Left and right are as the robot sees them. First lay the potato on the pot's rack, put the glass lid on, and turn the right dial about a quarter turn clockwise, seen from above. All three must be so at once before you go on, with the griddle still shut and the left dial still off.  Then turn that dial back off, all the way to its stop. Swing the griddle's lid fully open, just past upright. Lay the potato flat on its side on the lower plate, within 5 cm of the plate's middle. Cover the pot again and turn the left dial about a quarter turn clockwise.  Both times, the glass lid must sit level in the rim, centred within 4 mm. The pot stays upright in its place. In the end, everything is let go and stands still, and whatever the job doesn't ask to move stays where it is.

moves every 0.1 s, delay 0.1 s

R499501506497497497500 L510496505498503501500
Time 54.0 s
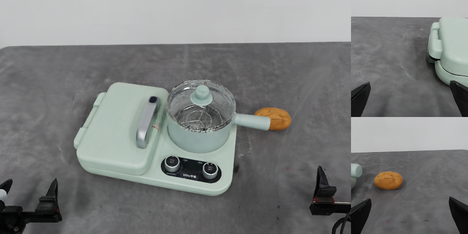C550 R577621318503518598600500497088 L425630315501527596600497500087

R498503512494493493500 L520492509496506502500
R495503522490487487500 L537478518495511504500
R492503530487482482500 L549470526494514505500
R491503536485478479500 L558467530493517505500
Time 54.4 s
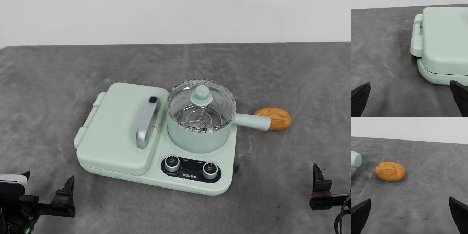C550 R577624323496531595599490507088 L436629319512538592599501487087

R491505538483476477500 L560469531491518505500
R491508538482475476500 L562471530490518506500
R492513536480475476500 L563475527488519507500
R492516534479475476500 L564477525487520507492
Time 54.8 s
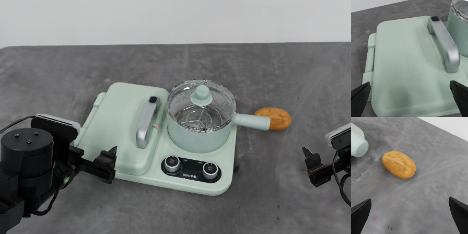C550 R574624339483554582586468539088 L459617332528551581593505464087

R492517532478475476500 L563479525487521508492
R493518531477476476494 L563480524486521508491
R495519530477477475494 L562481523486521508495
R495520529476477476494 L556484519487520507493
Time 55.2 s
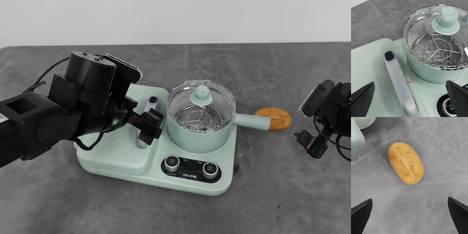C550 R571627354482578560558459570084 L484607344542566563581505441077

R496520528476477476500 L549488515487518507495
R497518522478479479500 L534494508490513506500
R498518517479482481500 L522499503492509505500
R499516510484487486500 L510502500495505503500
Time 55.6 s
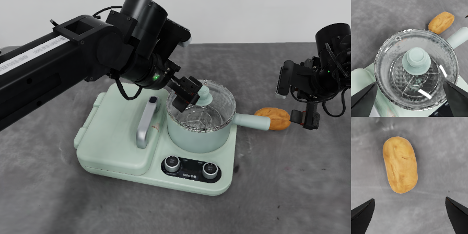C550 R569630368495593536525466591080 L501601351547575545568501427072

R499514504487491491500 L505503498498503501500
R500511499492495496500 L502503498
R501510496495498498500 L503502499
R500510495496499499500 L503501499
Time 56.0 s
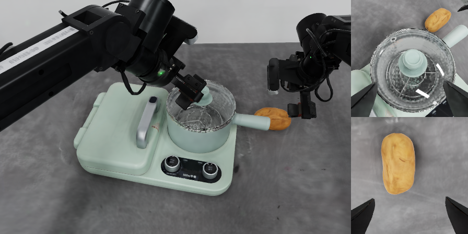C550 R569632371502596526512474596080 L502601351547577542566501425072

R500509496496499500500 L503501499
R500509496496499500500 L502501500
R499509497497499501500
R499507497
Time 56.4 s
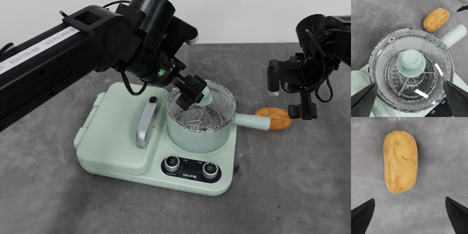C550 R569633370503597524511475596080 L503601351548577542565500424072

R498504499
R499502500
hold
hold
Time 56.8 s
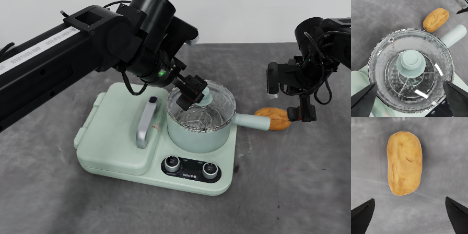C550 R569634370502597523511477597080 L503601351548577541565500424072

hold
hold
R498511499500502500493 L508504505500500500490
R495521498500504500493 L515507511500500500490
R491531503500504500500 L521518515499500500486
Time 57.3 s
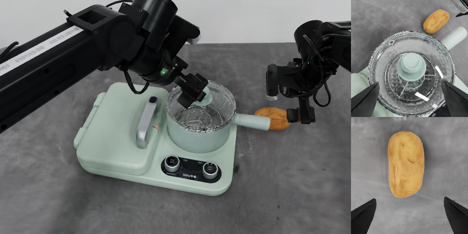C550 R569637369502597523512477597075 L505602353548577542565500424066

R488536509 L523525517499500500491
R490530510 L516524512500500500495
R493520509 L508519506
R497508506 L503508503
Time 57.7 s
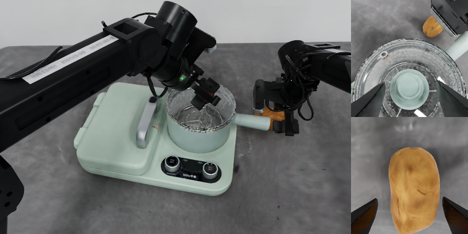C550 R564649371502598522514478597073 L512610358548578540564500423055

R500503503 L501504502
hold
L500502500
L499503499
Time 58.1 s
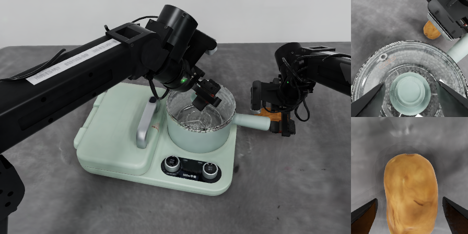C550 R564651372502597523514477596073 L512611358549577541564500423055

L499503499
hold
hold
hold
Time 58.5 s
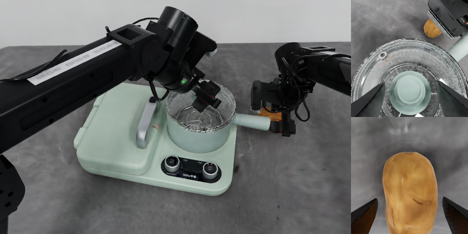C550 R564651372503597523515477596073 L512612358548577541564500423055

hold
R500500500500500499460 L500499500500499500460
R500500500500500500460 L500499500500499500460
R500500499500500500460 L500499500500500500460
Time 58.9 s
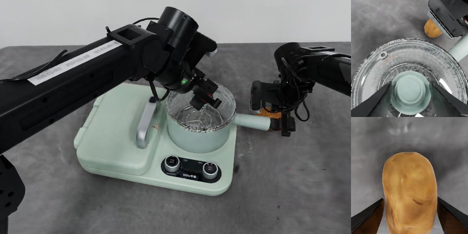C550 R564651372503597523515477596055 L512612358548577541565500424035

R500500499500500500460 L500499500500500500470
R499500500500500500460 L500499500500500500470
R500500500500500500460 L500499500500500500470
R500489500500498500490 L500489500
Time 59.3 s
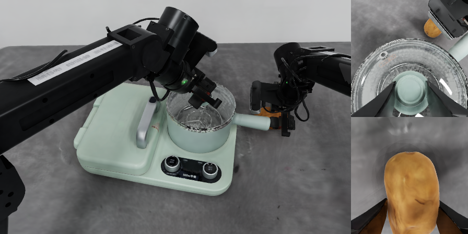C550 R564651372504597523515477596050 L512612358548578541565500424031

R500477501500496500490 L500479500
R500454501501491500490 L490471498501498500490
R499438501502487501490 L480470497501497499490
R497429500502484501490 L457480493501493499490
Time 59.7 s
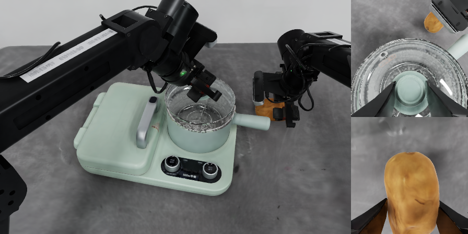C550 R564639374502597525508475597050 L510606357546579540566500425031

R496430497501482500490 L442486492502491498490
R480441490500477500490 L436491492502489498490
R466452485499474500490 L437491493503489498490
R446474479497470500490 L445491492503491498490
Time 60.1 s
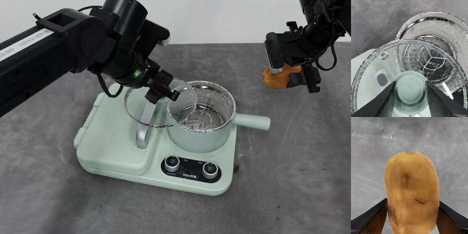C550 R560612375496595530486469594050 L487604352540580545575500434031

R433489476497469500490 L452491493503493497490
R429500476498469500490 L468492496503496497490
R430503478499471501490 L480493498503498498490
R434503480500473501490 L494493500503500498490
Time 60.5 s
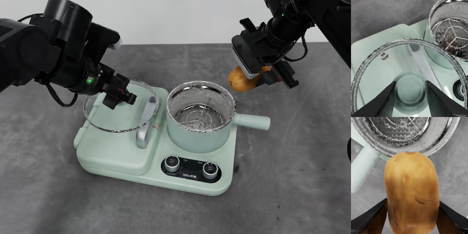C550 R535607366485596525451471582050 L469603349535580549582500443031

R438503481500474501490 L500493501503501498490
R455512485498480499490 L502493502503502498490
R470522488496486497490 L503493502503502498490
R488525494496493496490 L502493502503501498490
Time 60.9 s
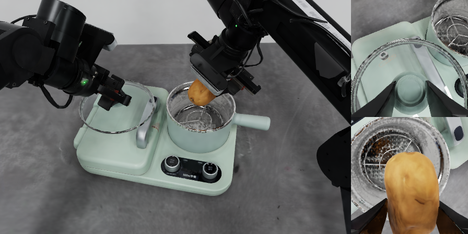C550 R513610360479596519429471564050 L467603349535580549582500443031

R497521498497498496490 L503492502503501498490
R500510501 L502494502
R500504501 L501497501
L501497501
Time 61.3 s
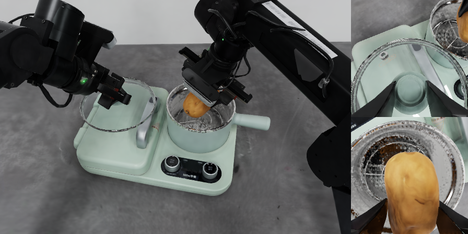C550 R511617359482597515426477563050 L468602349536578551581500442031

hold
hold
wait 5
R500507500
R500514500
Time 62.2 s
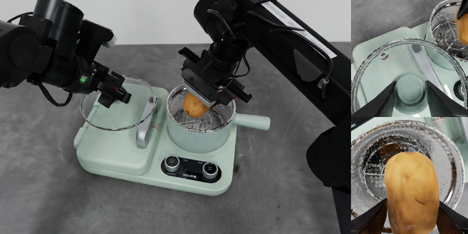C550 R511618359482597515426477563050 L468601349537578551581500442031

R499517501
R498516503501499501490
R497514504
R497513503
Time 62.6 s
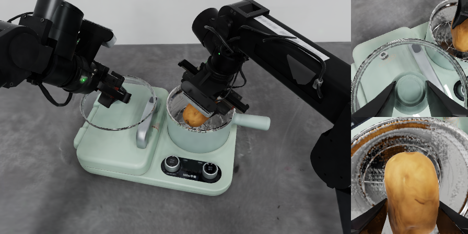C550 R512626359483598513425479563050 L468601349537578551581500442031

R498506502
R498500501
R498497501501499501517
R499496500501499501517
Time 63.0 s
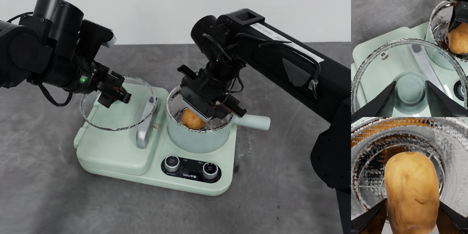C550 R511629359483598513425479563051 L468601349537578551581500442031

R499497500501500501514
R499498500
R499498500
hold
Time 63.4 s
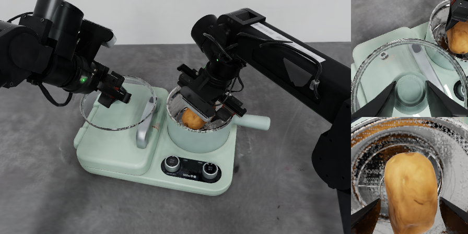C550 R511628360483597514425478562066 L468601349537578551581500442031

hold
hold
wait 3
R500488500501503501500
R500476501501507502500
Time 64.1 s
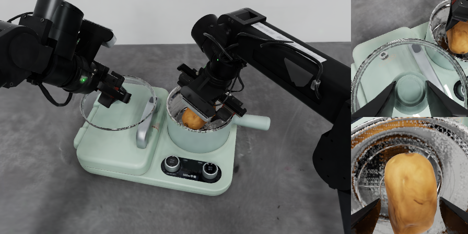C550 R511627359482597515425477562066 L468601349537578551581500442031

R502462497501515503500
R504456493501521503500
R510467479497528506500
R514482468493533510500
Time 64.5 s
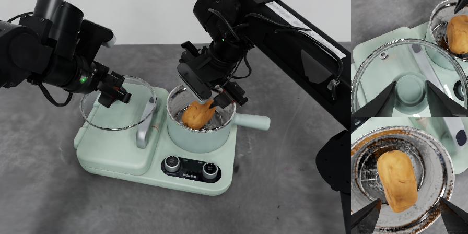C550 R511613358480596520440471575066 L468601349537578551581500442031

R516493463491536513492
R513497462491537516492
R513500462491538516492 L509501502500501500490
R512502463492539517500 L518501503500503500490
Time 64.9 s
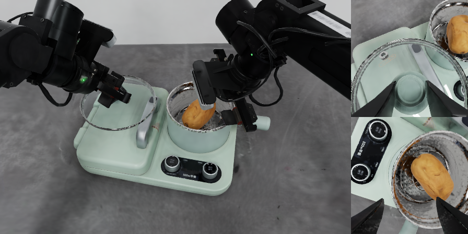C550 R518611342474595519482476596058 L469601349537578551581500441031

R511511466492539517500 L537501507500506500490
R509518469492538517500 L549500511500507500490
R507526477493535515500 L559501512500508500490
R505530483494532514500 L560502512500508501490
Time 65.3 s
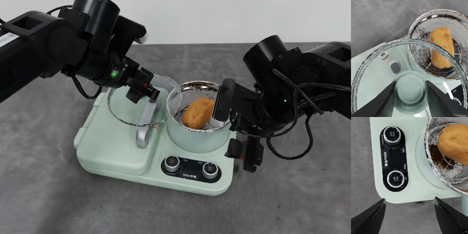C550 R523617326466592521532490594055 L485601352542577547575499434031

R502524492496524511500 L557503512500508501490
R500515498499516508500 L554504511500507501490
R498504503501508505500 L538513509499505501490
R498499504502504502500 L525521506499503501490
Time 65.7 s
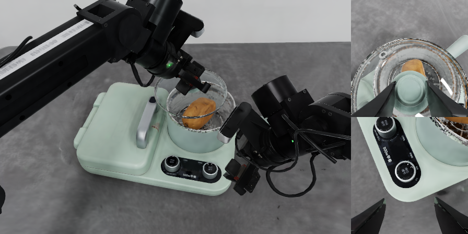C550 R525627321462589524556501583055 L508602357548577542566500425031

R499497505 L510524504
R500497504 L505521504
R501498504 L502517503
R501498504 L500513503
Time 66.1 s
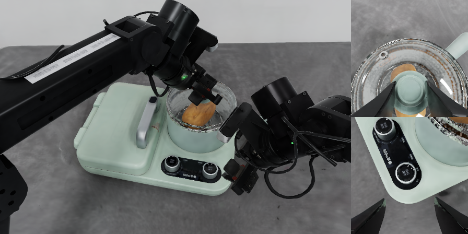C550 R524627321461589525558502582055 L512610357548578539564499424031

R501498504 L499507503
R501499502 L499506501
L498506501
L498506501
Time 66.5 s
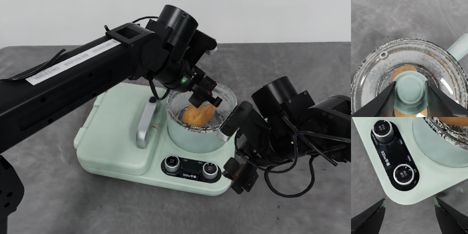C550 R524626322462588527558501581055 L513611358549577541565499424031

L498506501
L498506501
L498506501
L499505500
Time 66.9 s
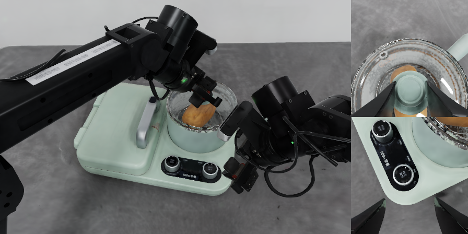C550 R525626322462588527558500581055 L513611358550577541565499424031

L499505500
L498505500
L498505500
L497503501
L495501502
L496504502
L496505502
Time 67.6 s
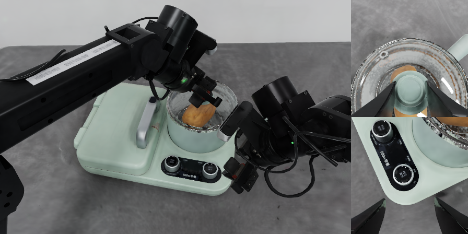C550 R525626322462588527558500581055 L513611358550577541565499424031

L496505502
L496505502
L496504501
L496504501
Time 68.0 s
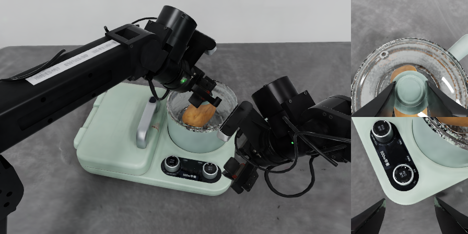C550 R525626322462588527558500581055 L513611358550576540564498424031

L496504501
L496504501
L496504501
L496504501
L497498501
L497492500
L497493500
L499493500
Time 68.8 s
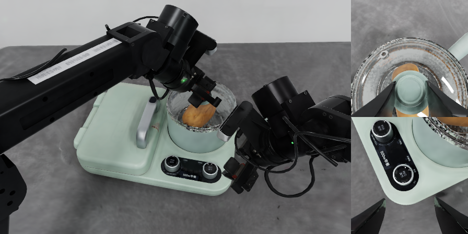C550 R525626322462588527558500581055 L512612358548578540565500424031

L501492500
L501492500
L501492500
L501492500
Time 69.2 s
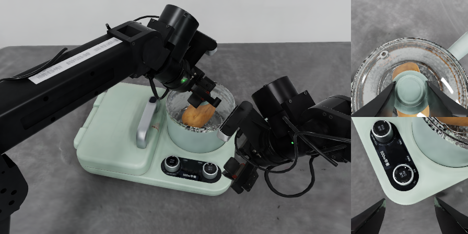C550 R525626322462588527558500581055 L512612358547579540565500424031

L501493501
L501495501
L501496500
L501497500
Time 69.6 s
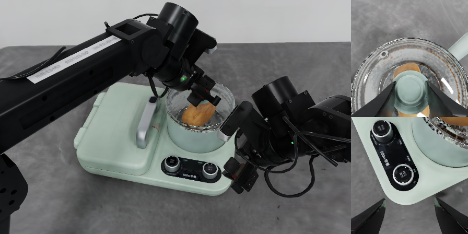C550 R525626322462588527558500581055 L512611358547579540565500424031

L501497500
L501498500
L502499499
hold
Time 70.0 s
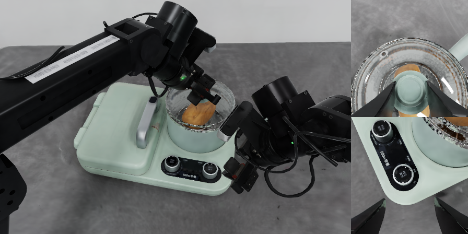C550 R525626322462588527558500581055 L512610359548578541565500424031

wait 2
L501503500
L501507500
L501508500
L501506500
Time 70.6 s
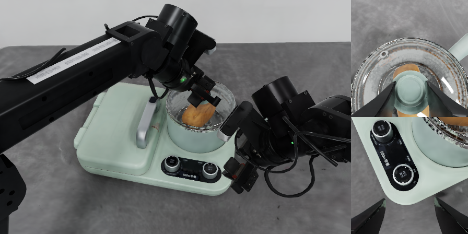C550 R525626322462588527558500581055 L512612359548578541565500424031

L500504499
L500504499
L500504499
L500504499
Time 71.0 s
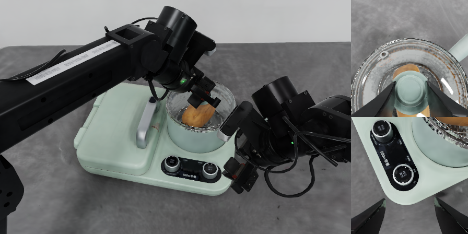C550 R525626322462588527558500581055 L512612359548577541565500424031

L500504499
L500504499
L500504499
L500503500
L500503500
L500503499
L499503499
L499502500
L500503500
L500502499
L499502499
L499502499
L499502500
L500502500
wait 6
L500501499500500501522
L499501499500500501522
L499500500500500500518
L499496501
L500496501
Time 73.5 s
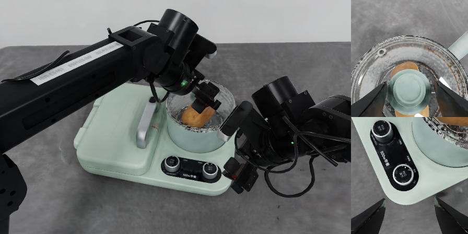C550 R525626322462588527558500581055 L512614358548578540565499424051

L500496501
L499496501
L495489497
L491481493
L479478489502497500500
L470479486502494500500
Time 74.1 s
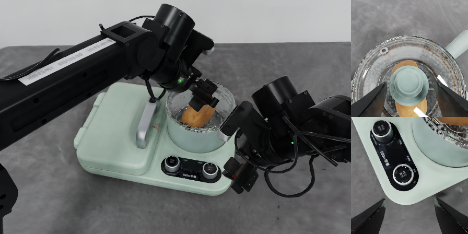C550 R525626322462588527558500581055 L510610356548578541565499424051

R492507503 L455489486502486499500
R484514506 L444499487503479498500
R477524509 L438503489505475497500
R475529512 L437501490506475497500
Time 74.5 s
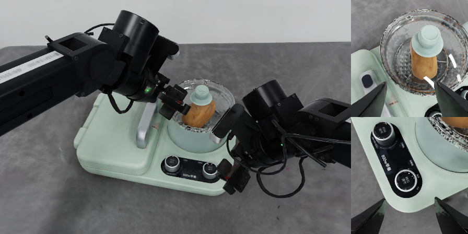C550 R521630323462589526558501582055 L491608349540577550578501437051

R483525510 L438499491506475496500
R491519507 L438500490506475497500
R497509504 L445500491505477497500
R498504502 L452499492505480497500
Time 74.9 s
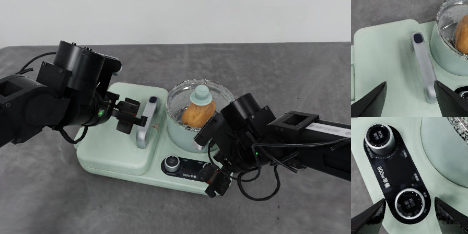C550 R515639326462589526558501581055 L467609343524572565593501464051

L466499496504486498500
L477498498503491499500
L490497500502495499500
L496496501501497499500
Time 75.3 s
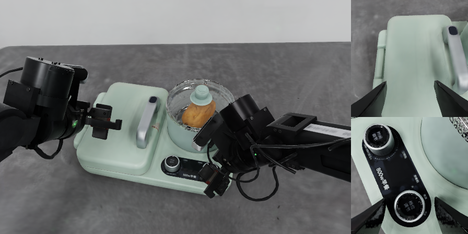C550 R515639326462588527558501581055 L455610340514570570598501480051

L499497501
L499497501
L499497501
L499497501
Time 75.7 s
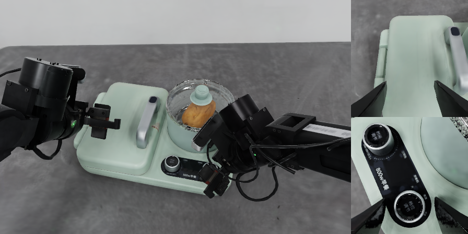C550 R515640326462588527558500581055 L455610340514570570598500481051

L499497501
L499498501
hold
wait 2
R500500500500500500460
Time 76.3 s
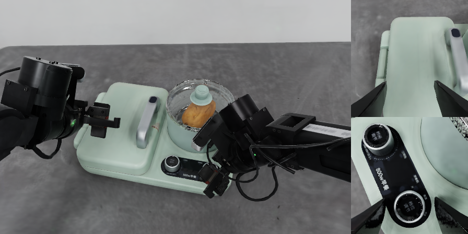C550 R515640326462588527558500581055 L455609341513569571598500482051

R500500500500500500460
R500500500500500500460
R501500501500500500467
R501500500500500500467
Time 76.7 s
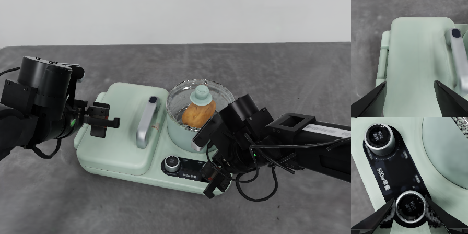C550 R514640326462588526558501581034 L455609341513569571598500482051

R500500500500500500467
R500500500500505500490
R501500501500511500490
R501500501500522500490
R502500501500531500490
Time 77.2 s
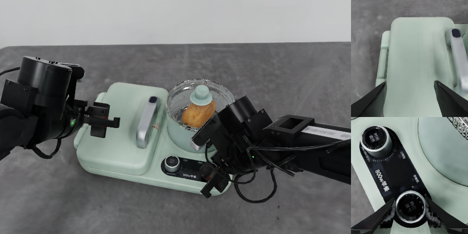C550 R514640326464589530566501576034 L455609341513569571598500482051

R502500502500537500490
R502500502500539500490
R503500502501540500490
R503500501501540501490
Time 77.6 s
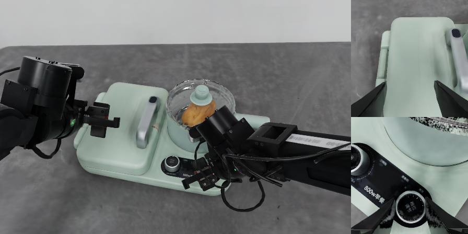C550 R515640326481589542592501540034 L455609341513569571598500482051

R503500501501540500490
R504500501501540500490
R504500501501540500490
R504500501502540500490
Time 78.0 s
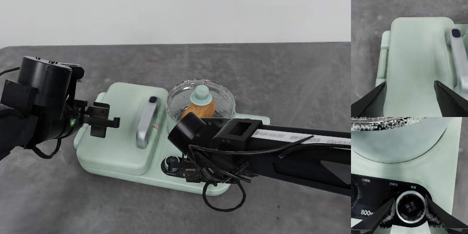C550 R515640326504589545600500491034 L455609341513569571598500482051

R504500500502536500490
R504500500502531499490
R504500501502523499490
R503500501502516499490
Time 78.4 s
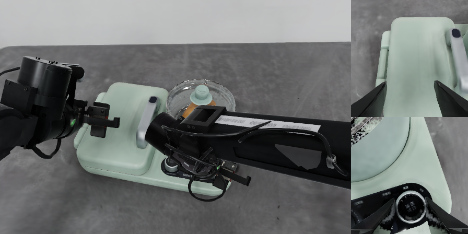C550 R515640326522589540587500451034 L455609341513569571598500482051

R503500501502508499490
R503500501501504499490
R503500501
R503500501
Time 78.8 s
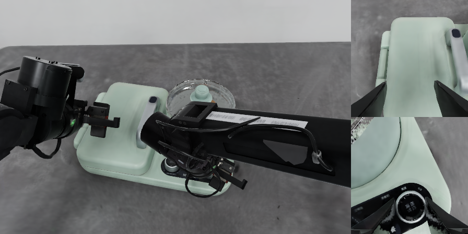C550 R516640326526589538582500443034 L455609341513569571598500482051

R502500501
R502500501
R502500501
R502500500
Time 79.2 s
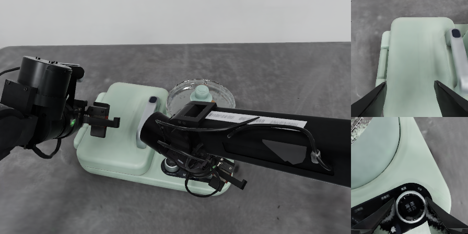C550 R516640326526589538582500443034 L455609341513569571598500482051

hold
R502500501
hold
hold
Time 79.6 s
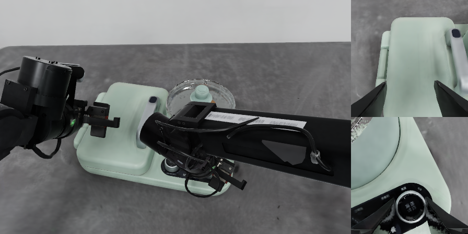C550 R516640326526589538582500442034 L455609341513569571598500482051

R501500500501494499490
R501500500501488499490
R500500501500477500490
R499500501499468500490
R499500501499462500490
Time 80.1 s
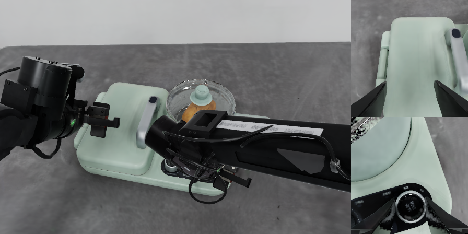C550 R515640326518588544591501460034 L455609341513569571598500482051

R498500501499460499490
R498500501499459499490
R498499501499458499490
R498499500499457498490
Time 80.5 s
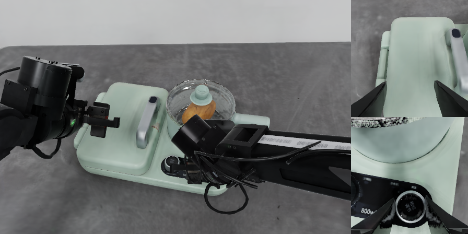C550 R515640326495588548600502507034 L455609341513569571598500482051

R498500500499457498490
R498500499500457498490
R498500499501457499490
R498500499501461499490
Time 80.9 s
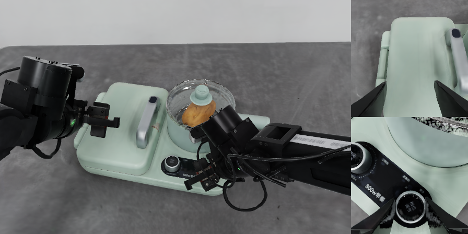C550 R515640326473589538584502554034 L455609341513569571598500482051

R498499499501465499490
R499499499501473500490
R499499499502481500490
R499499499501489500490
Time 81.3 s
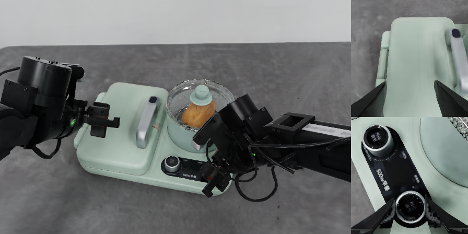C550 R514640326461589526559502580034 L455609341513569571598500482051

R499499499501493500490
R499499499501494500490
R499499499502494500490
R499499499502495500490
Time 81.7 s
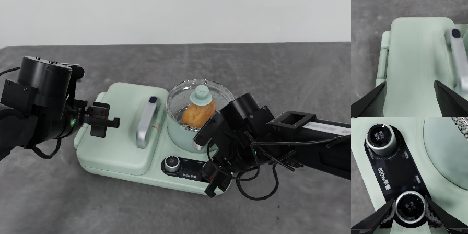C550 R514640326460588525557502582034 L455609341513569571598500482051

R499499499501495500517
R499500499501496499517
R499499499500498500514
R496498499
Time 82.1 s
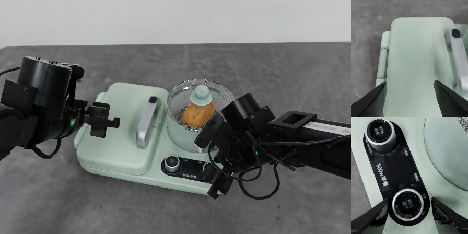C550 R515640326462589525553499585049 L455609341513569571598500482051

R496498499
R497499498
R498500499
R503490497
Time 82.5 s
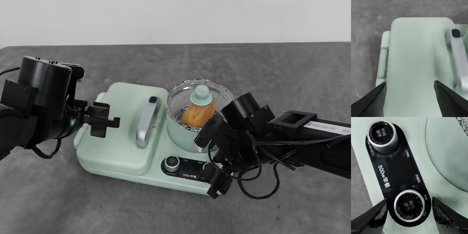C550 R515640326460589524553501585049 L455609341513569571598500482051

R507481495
R510459494502504502500 L509502501
R511445493503508502500 L518505503
R509437499504514504500 L535511506
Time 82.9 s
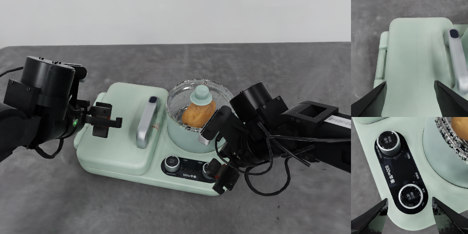C550 R517628324459587527555501583049 L457609341514569571598500481051

R508439505504518504500 L546515509
R506450525504521504510 L548518511
R505460543505522505510 L543519513501499499500
R504477551505519504513 L528523514
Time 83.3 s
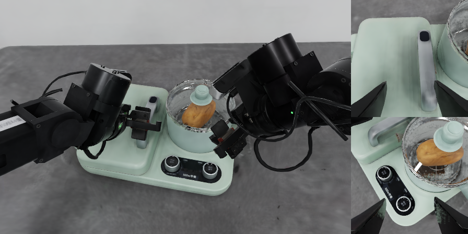C550 R518605331459581542572500570056 L474616344514570570598500480051

R504485551504516503509 L515526514
R502491539503511502507 L505523512
R502493527503508502500 L501519509
R501496513502504501500 L500510505
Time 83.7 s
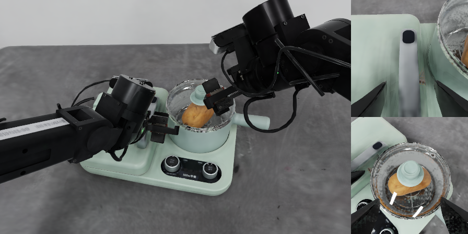C550 R518600347464578551583502556069 L480624349515569571598500480051

R501498506 L500506502
R502499503 L500504500
R502499503 L499504499
R501499502 L499504499
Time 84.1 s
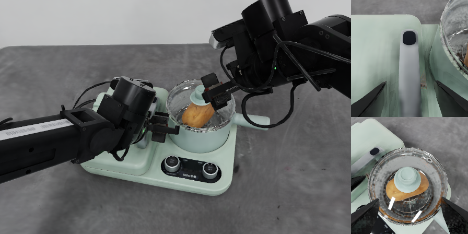C550 R518599349464577552584502554069 L480625350515569571598499481051

R501499502 L499504499
R501499502 L499503499
L499502499
hold
hold
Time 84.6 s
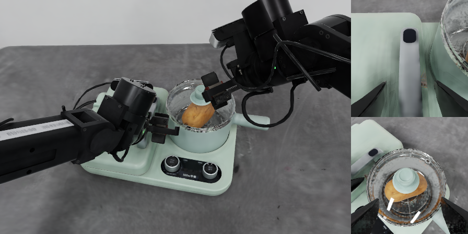C550 R518599349465577553584501554069 L480626350514569571598500481051

hold
L500501500500500501460
L500501500500500501460
L500500500500500500462
L500499500500500500477
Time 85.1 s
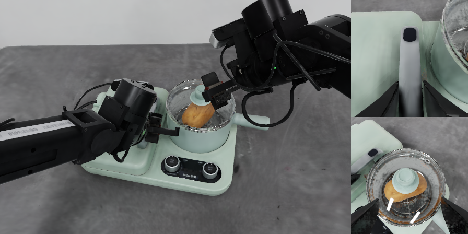C550 R518599349465577553584501554069 L480626350514569571598500481024

L500500500500500500477
L500499500500500500477
L499494501499500497490
L497489501499500493490
L493478501497500486490
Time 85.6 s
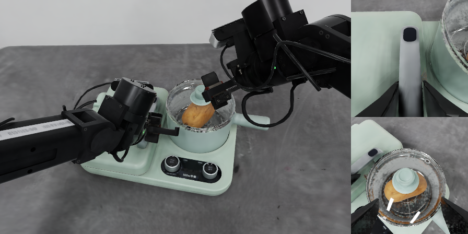C550 R518599349465577553584501554069 L480626350515569570598499480024

L490469502496500480490
L483464503495500476490
L478461504495500475490
L471461506495499474490
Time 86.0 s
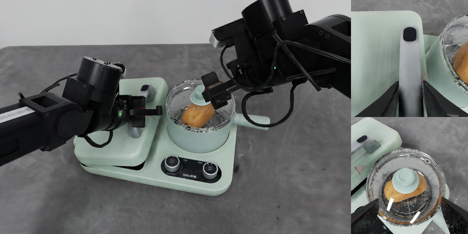C550 R518599349465577553584501554069 L475616351533567566594472481024

L466462507496499475490
L459465509496498477490
L455468510497498479490
L450475511498497481490
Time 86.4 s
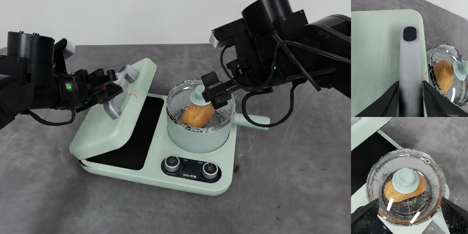C550 R518599349465577553584501554069 L464604353556557560578440484024

L448479512498497483490
L447487512498497485490
L446493513498497486490
R494507508500500500494 L446500513499497489490
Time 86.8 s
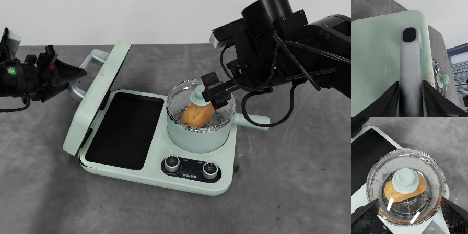C550 R518599349465577553584501554069 L447597356569543558559420488024

R488513515500501500494 L447506513499497492490
R483525522500501500487 L454510511499497496490
R479532525501501500490 L461513510500497499490
R484529519501500500495 L472512508
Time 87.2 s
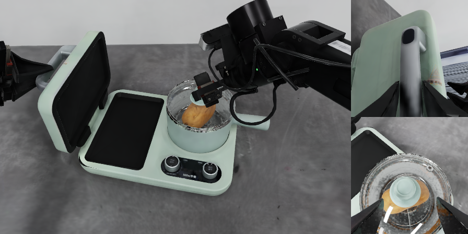C550 R514606356466577554585501553057 L430598360574534558547412490023

R492521510 L480511506500497502490
R497508505 L488508504500498503490
R499503502 L493505503500498503490
L495504502499498503490
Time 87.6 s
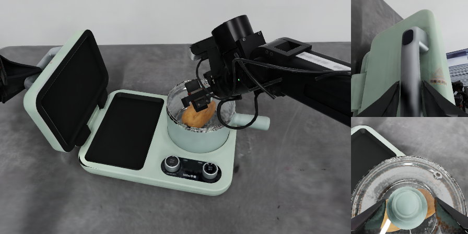C550 R511613360466577554585501553055 L424600361574533559547412491023

L496504502
L496504502
L496503502
L496503502
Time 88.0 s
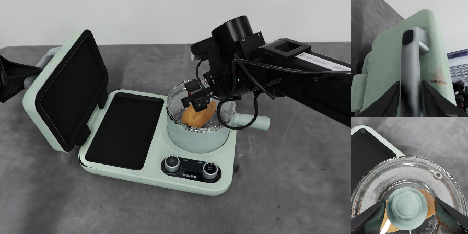C550 R510613360466577554585501553055 L424600361574534559547412491023

L497503502
L497503502
L498502501
hold
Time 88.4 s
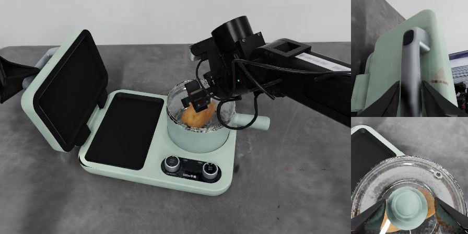C550 R511613360466577554585501553055 L423601361572535559548413492023

hold
hold
R500499500500500500460 L500501501500500500522
R499500500500500500460 L500501501500500500522
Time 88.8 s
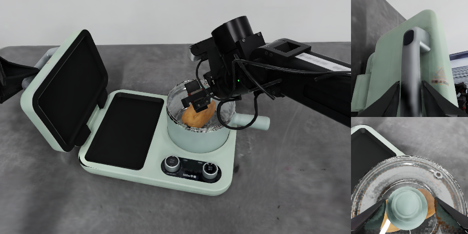C550 R510613359466577554585501553047 L423601362572536560549413492024

R500500500500501500460 L502499499501501499518
R502501501499501500470 L505493497502503497500
R502501501500501500470 L505493497502503497500
R502501501500501500470 L504494497502502497500
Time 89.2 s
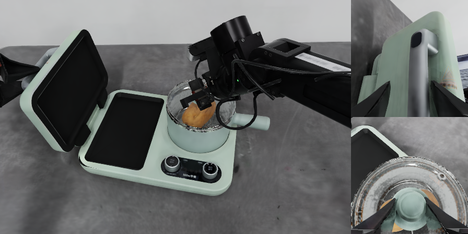C550 R510613359465577554584501554031 L422603362570537561551414494043

R502501501 L503496498
R502489501 L494494493
R503478500 L485492487
R515471497500503500490 L484482480501503503500
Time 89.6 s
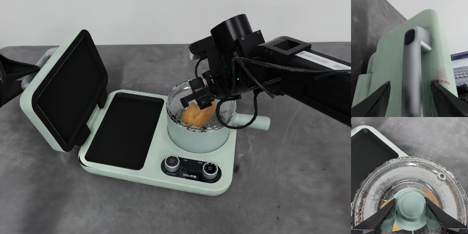C550 R510612359466577553585501553031 L421601361572535560549413493043

R526470494501505500490 L487474476501505507500
R546479489502508501490 L507463477502510515500
R560488486502511501490 L523457479503513521500
R567493484502512501490 L543468482503517527509
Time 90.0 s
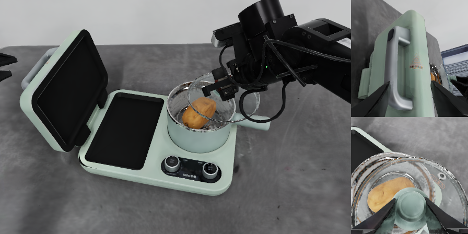C550 R525605356472578555590501544031 L419587354571543556559421485043

R565493484503511501490 L553483484503517530509
R557492486503509501490 L561500488503517531514
R550492488503507501490 L562508493504515531510
R533493491503504502490 L561518498503512527509
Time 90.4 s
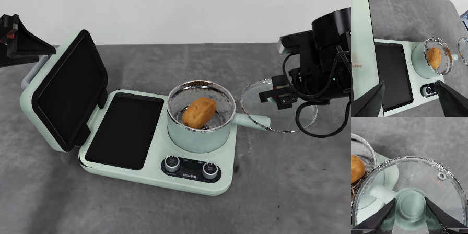C550 R552604350484578560596500526031 L442580349563565543578449463058

R520493494502501501490 L559522503503509523505
R504493499502498502490 L556528508503506519500
R496493500503497502490 L556531510503504516500
R494493501503497501490 L556533512503503514500
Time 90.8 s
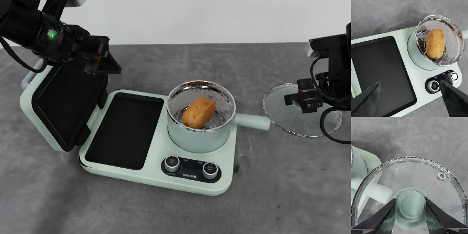C550 R561605348487579560598501521031 L468588349549579536581473448064

R495492502503497501490 L557534512503504513500
R495492503503498501490 L556532512503504513500
R495493503503497501490 L557530512503504512500
R496494502503498501490 L550528510503503511500
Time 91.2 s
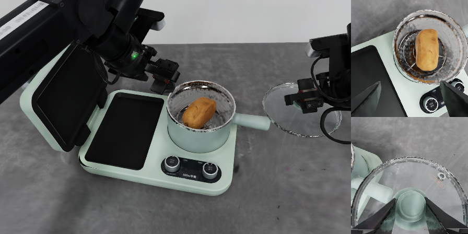C550 R561604348486578560598501522031 L492600352539585535579489440064

R497495502 L542527508502502511500
R499497501 L527519506501501508500
L516515504501500506500
L505508504500498504500
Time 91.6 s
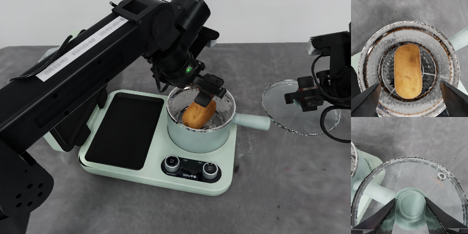C550 R560603348485577562597501523031 L508608354532588534576498435064

L500505503500498503500
L497505502
L497504502
L498504502
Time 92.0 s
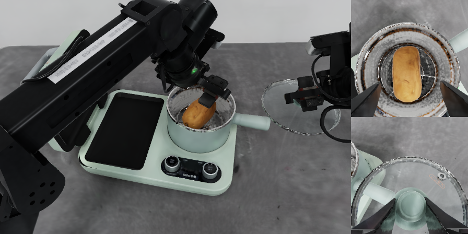C550 R560603348484577562597501523031 L509609354530589535576499435064

L498504502
L499503501
L499501501
hold
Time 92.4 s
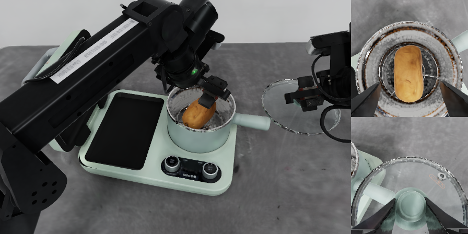C550 R560603348484577562597501523031 L509610355529589535577500436064

hold
L503511505
L507521509
L507533509500499500500
L505537507
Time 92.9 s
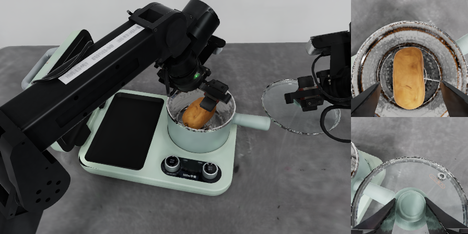C550 R560603348484577562597501523031 L510616356528590534577500436064

L503528506
L503515505503500497500
L502502504503500497500
L502496503502500498500
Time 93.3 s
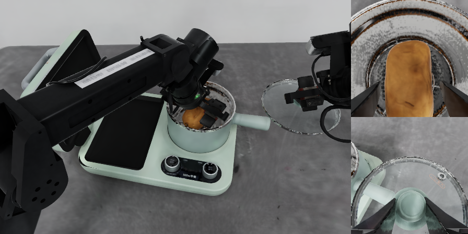C550 R560603348484577562597501523031 L511628357527590534578500437064

L501494502
L501495501
L500496501
L500496501
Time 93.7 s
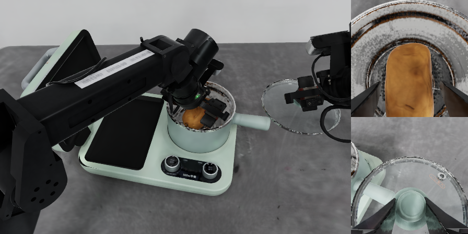C550 R560603348484577562597501523031 L511628358528590534578500437064

L500496501
L501497500
hold
hold
hold
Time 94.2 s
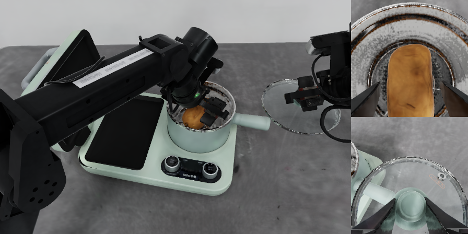C550 R560603348484577562597501523031 L511627358528589535578500437064

hold
L500500500501500500460
L500500500500500500460
L500501500500500500460
L500501500500500500460
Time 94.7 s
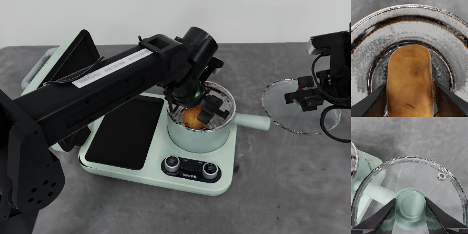C550 R560603348484577562597501523031 L511627358529589535578500437047

L500502500500500500460
L500501500500500500460
L500489500501500499490
L500477500502500498490
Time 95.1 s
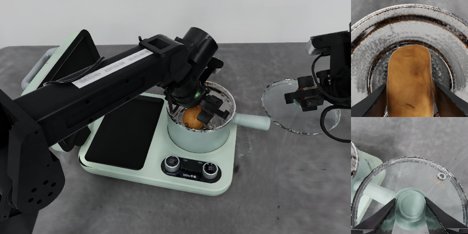C550 R560603348484577562597501523031 L511627358529589535578500437046

L500459500504500497490
L499446499505500496490
L485455497503496498490
L471470496500492499490
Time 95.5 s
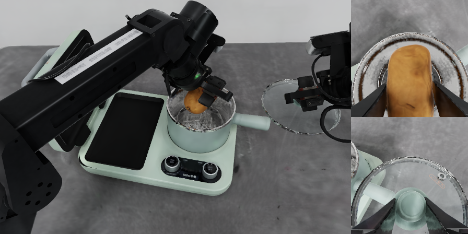C550 R560603348484577562597501523031 L511611358533585541578500437046

L448488497497484502490
L432497497496479502490
L426501497496477502490
L429501497497477502490
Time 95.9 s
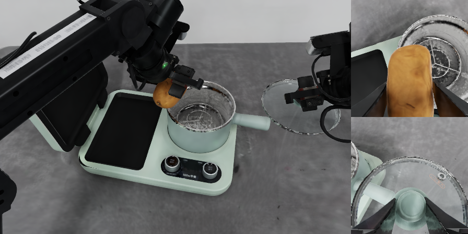C550 R560603348484577562597501523031 L491606356523587543589500454046

L445516498498482501490
L459530499499486501490
L481542501500492500490
L493545503501496500490
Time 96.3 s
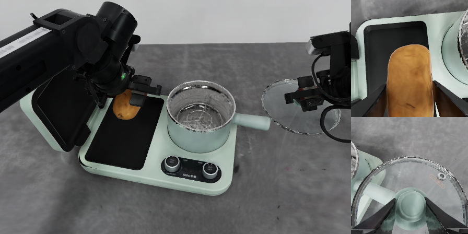C550 R560603348484577562597501523031 L471615354511590543596501474046

L500534504
L500522505503499499490
L500509505503499499490
L499502503
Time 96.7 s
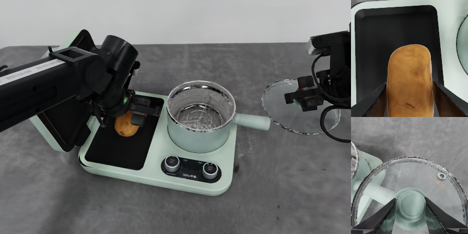C550 R560603348484577562597501523031 L470627354511590543597500475046

L499498503
L499499501
hold
hold
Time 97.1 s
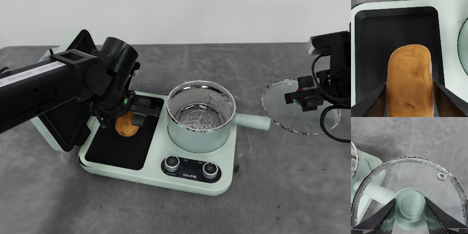C550 R560603348484577562597501523031 L470628355511589544597501476046

hold
R489500503500498500490 L500505500
R479500505500496500490 L500511500
R459500511500493500490 L500516501
R447500515500491500490 L501518502
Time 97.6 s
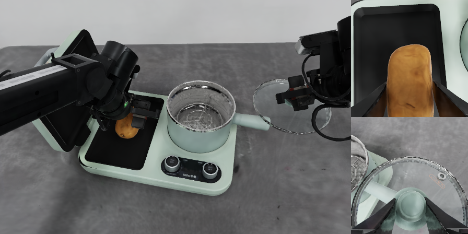C550 R553603349481577561596501528031 L470630355511589545597501476046

R437500517500490500490 L501517502
R436500517500490500490 L501515501
R437500517501490500490 L500509501
R440501516501490499490 L500505501
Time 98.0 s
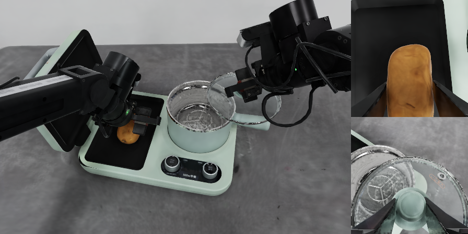C550 R528603355471577557590502544031 L470635355511589545597500476046

R455506513500493499490 L500503501499500500524
R468513509500496499490 L500503500499501500524
R486519506 L501502500499501500520
R497521505 L501502500
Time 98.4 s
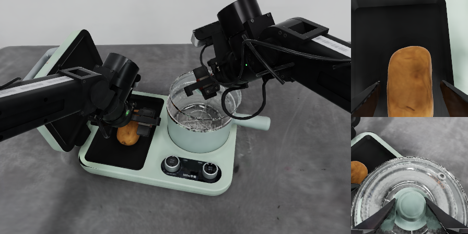C550 R511606358465577554585502553031 L470636355510589545597501476067

R501517503 L501495496
R502513503 L499487493
R501510503 L498475489
R501509503 L498468486
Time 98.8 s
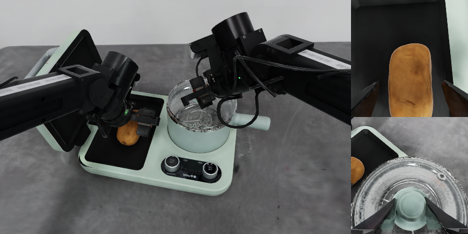C550 R510612359465577554585501553031 L469633354510589544597501476069

R502507502 L499475487
R502505501 L499484490
R503504501 L499493494
R503504501 L499496496
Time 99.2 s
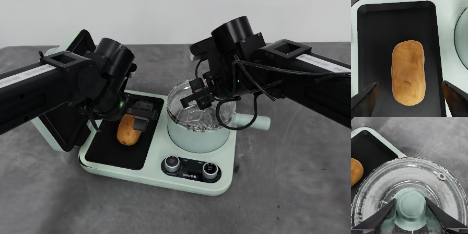C550 R510613359465576555585501553031 L469625350511589544597500475069

R502505500 L499497498
R502505500 L500498499
R502504500 L500498499
R502504500 L500498499
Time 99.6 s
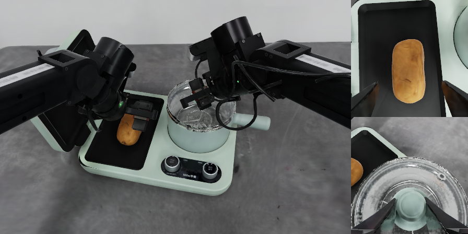C550 R510613359465576555585501553031 L469625350511589544597500475069

R501504500
R501503500
R501503499
R501503499
R501503499
R501503499
R501503499
R501502499
R501502499
R501502499
R501502499
R501502499
R501502499
R501502499
R501502499
R501502499
hold
R501502499499500500530
R501502499499500500530
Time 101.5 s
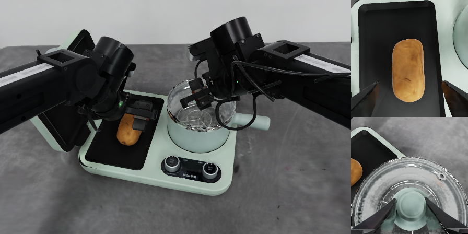C550 R510613359465576555585501553033 L469624350511589544597500475069

R501500499499499500524
R498498499500498500505
R497497499
R498497500
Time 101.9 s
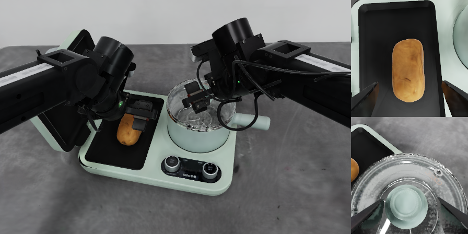C550 R511614360467577554586501551059 L469624350511589544597500475069

R498497500
R500487497
R502477495
R512466491502501501500 L505499493500497500500
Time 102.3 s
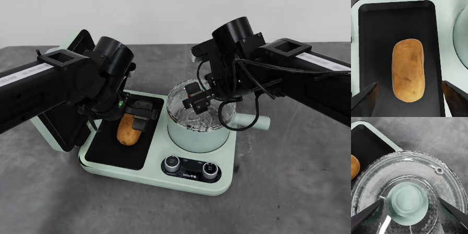C550 R512613358467578552585501552059 L469624350511589544597500475069

R521461488504503502500 L510498486500494500500
R541473484504507502500 L521497471500487500500
R557487483504511502500 L527497461500482501500
R565494482504512502500 L535502457499477500493
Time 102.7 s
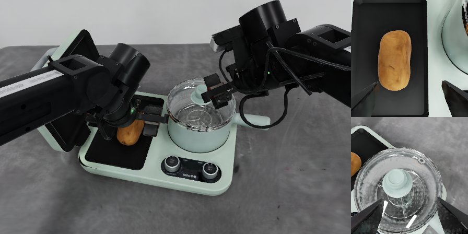C550 R523604352469577556588501548059 L476622342507589546599501484069

R565492482506512502500 L537506460500473500493
R564490483507512502500 L534512469500474501488
R564490483507511502500 L529514476500476501492
R557491485506510502500 L517511487500482501493
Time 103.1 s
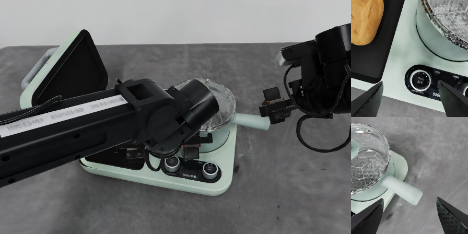C550 R550604343479575562595500532059 L492624328495589546599500512058

R550492487506508502500 L509508492500487502500
R534493491505505502500 L501504498500493502500
R522493494504503501500 L498504499501497502500
R509493499504501501500 L496503500
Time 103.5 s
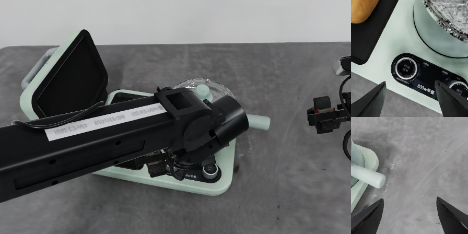C550 R568603338485573567598501521059 L497626325489589544597499525053

R503493501503500500500 L496502501
R500492503503499500500 L497501501
R500492503503500500500 L497501501
R500493503503500501500 L497501501
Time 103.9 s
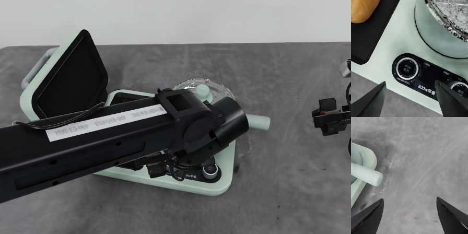C550 R569603337485573567598501521059 L497627325488589545597500526053

R500493502503500501500 L498502500
R500494503503500501500 L498502500
R500495502
R500497501
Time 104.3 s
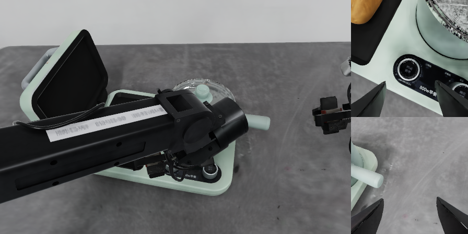C550 R569602338485571568598501521059 L496627325488588545597500526053

hold
hold
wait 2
L499506504
L498512509
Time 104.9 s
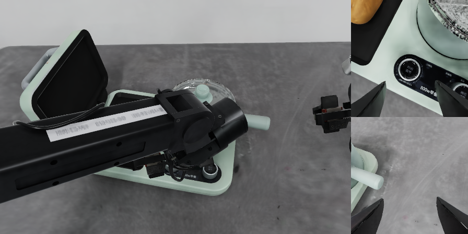C550 R569602338484571569598501521059 L496627325487588545597501526053

L498521513
L499525513
L501521510
L503515506
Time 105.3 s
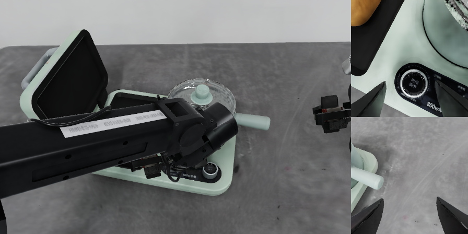C550 R569602338484571569598501521059 L494635329486588545596502527053

L504507503
L504503501
L503500500499500499460
L503500500499500499460
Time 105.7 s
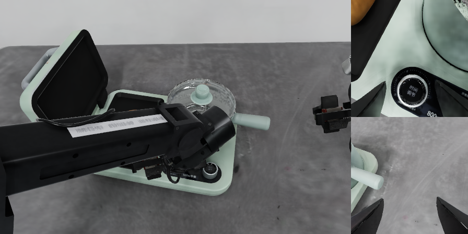C550 R569602338484571569598501521059 L494638331486588545596502526046

L502500499499500499461
L501500499499500499467
L501500499500500499467
L501500499499500500467
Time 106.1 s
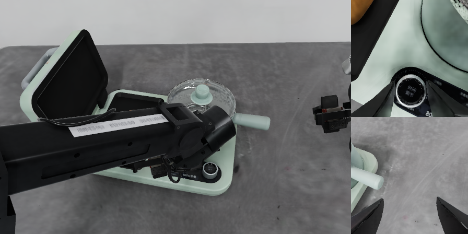C550 R569602338484571569598501521059 L494638331486588545596501526033

L501500499499506500490
L502500499500511500490
L502500499500523500490
L502500499500531500490
L503500499499537500490
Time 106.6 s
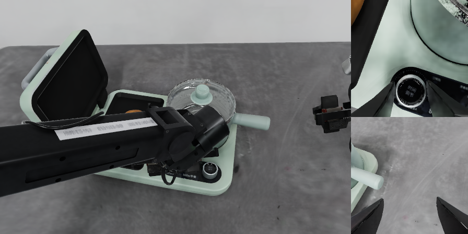C550 R569602338484571569598501521059 L495638331495588547600501508033

L503500499499539500490
L504500498499540500490
L504499498499540500490
L504499497499541500490
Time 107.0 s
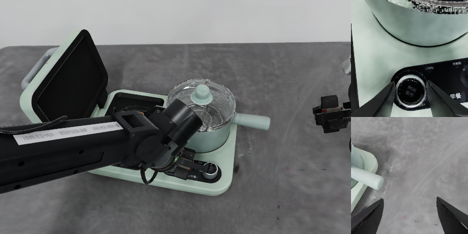C550 R569602338484571569598501521059 L495638331517589543592501461033

L503500497500541499490
L503500497500541499490
L503500497500540499490
L502500497500536499490
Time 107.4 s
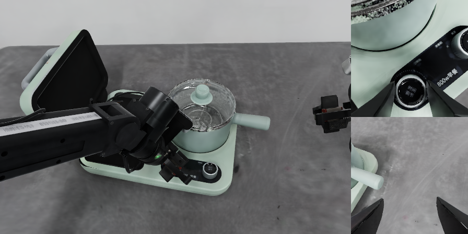C550 R569602338484571569598501521059 L496638330535589529562501421033

L502500497500532499490
L502500497499523499490
L502500497499516499490
L502500498499508499490
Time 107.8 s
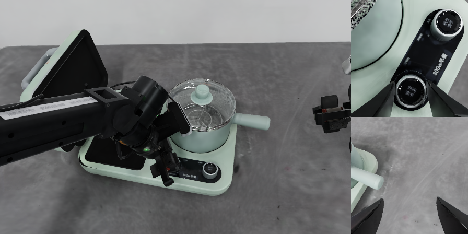C550 R569602338484571569598501521059 L496638330543589514530501405033

L502500498499503499490
hold
hold
L500500500499500499515
L500500499499500499515
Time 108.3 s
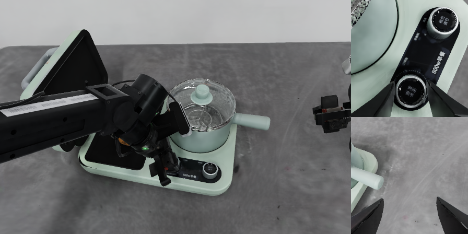C550 R569602338484571569598501521059 L496638329543589512526501404034

L501500499499501499513
L503499499
L502499500
L502498500
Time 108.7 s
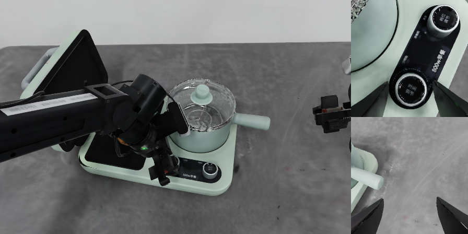C550 R569602338484571569598501521059 L495638329544589511527499404047

L502499500
L498492499
L493485499
L485470497
L479459495
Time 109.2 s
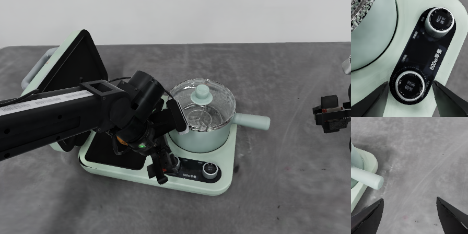C550 R569602338484571569598501521059 L494635329544589511526499403047

L478459493
L480465493
L485477494
L489484495
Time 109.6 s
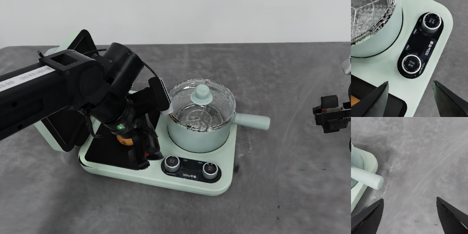C550 R569602338484571569598501521059 L487620328545589512526500404047

L494493496
L497497498
L499498499
L499498499
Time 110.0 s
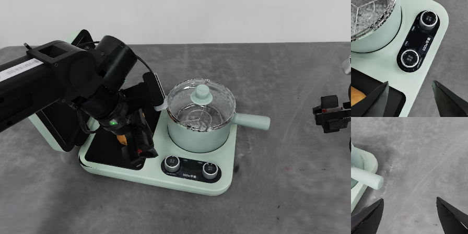C550 R569602338484571569598501521059 L485618327544589511526499403047

L499498499
hold
hold
hold
hold
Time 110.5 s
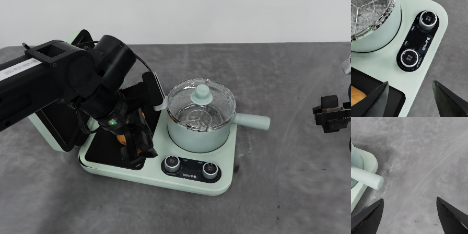C550 R569602338484571569598501521059 L485617327544589511526499403047

hold
hold
hold
hold
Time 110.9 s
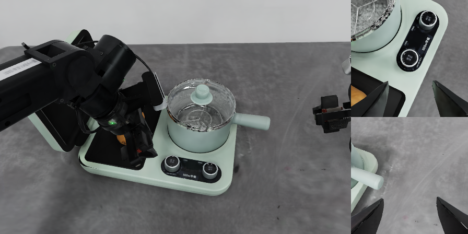C550 R569602338484571569598501521059 L485617327544589511526499403047

hold
hold
hold
hold
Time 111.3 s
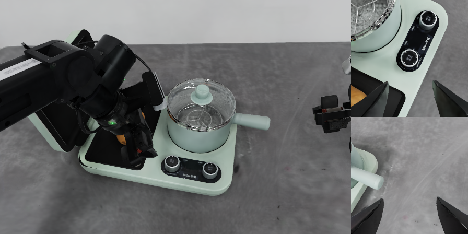C550 R569602338484571569598501521059 L485617327544589511526499403047

hold
hold
hold
hold
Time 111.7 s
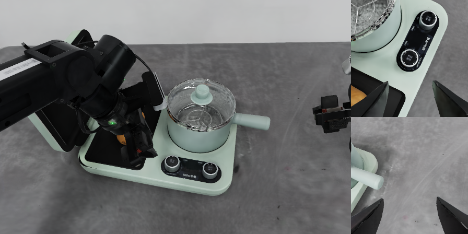C550 R569602338484571569598501521059 L485617327544589511526499403047

done
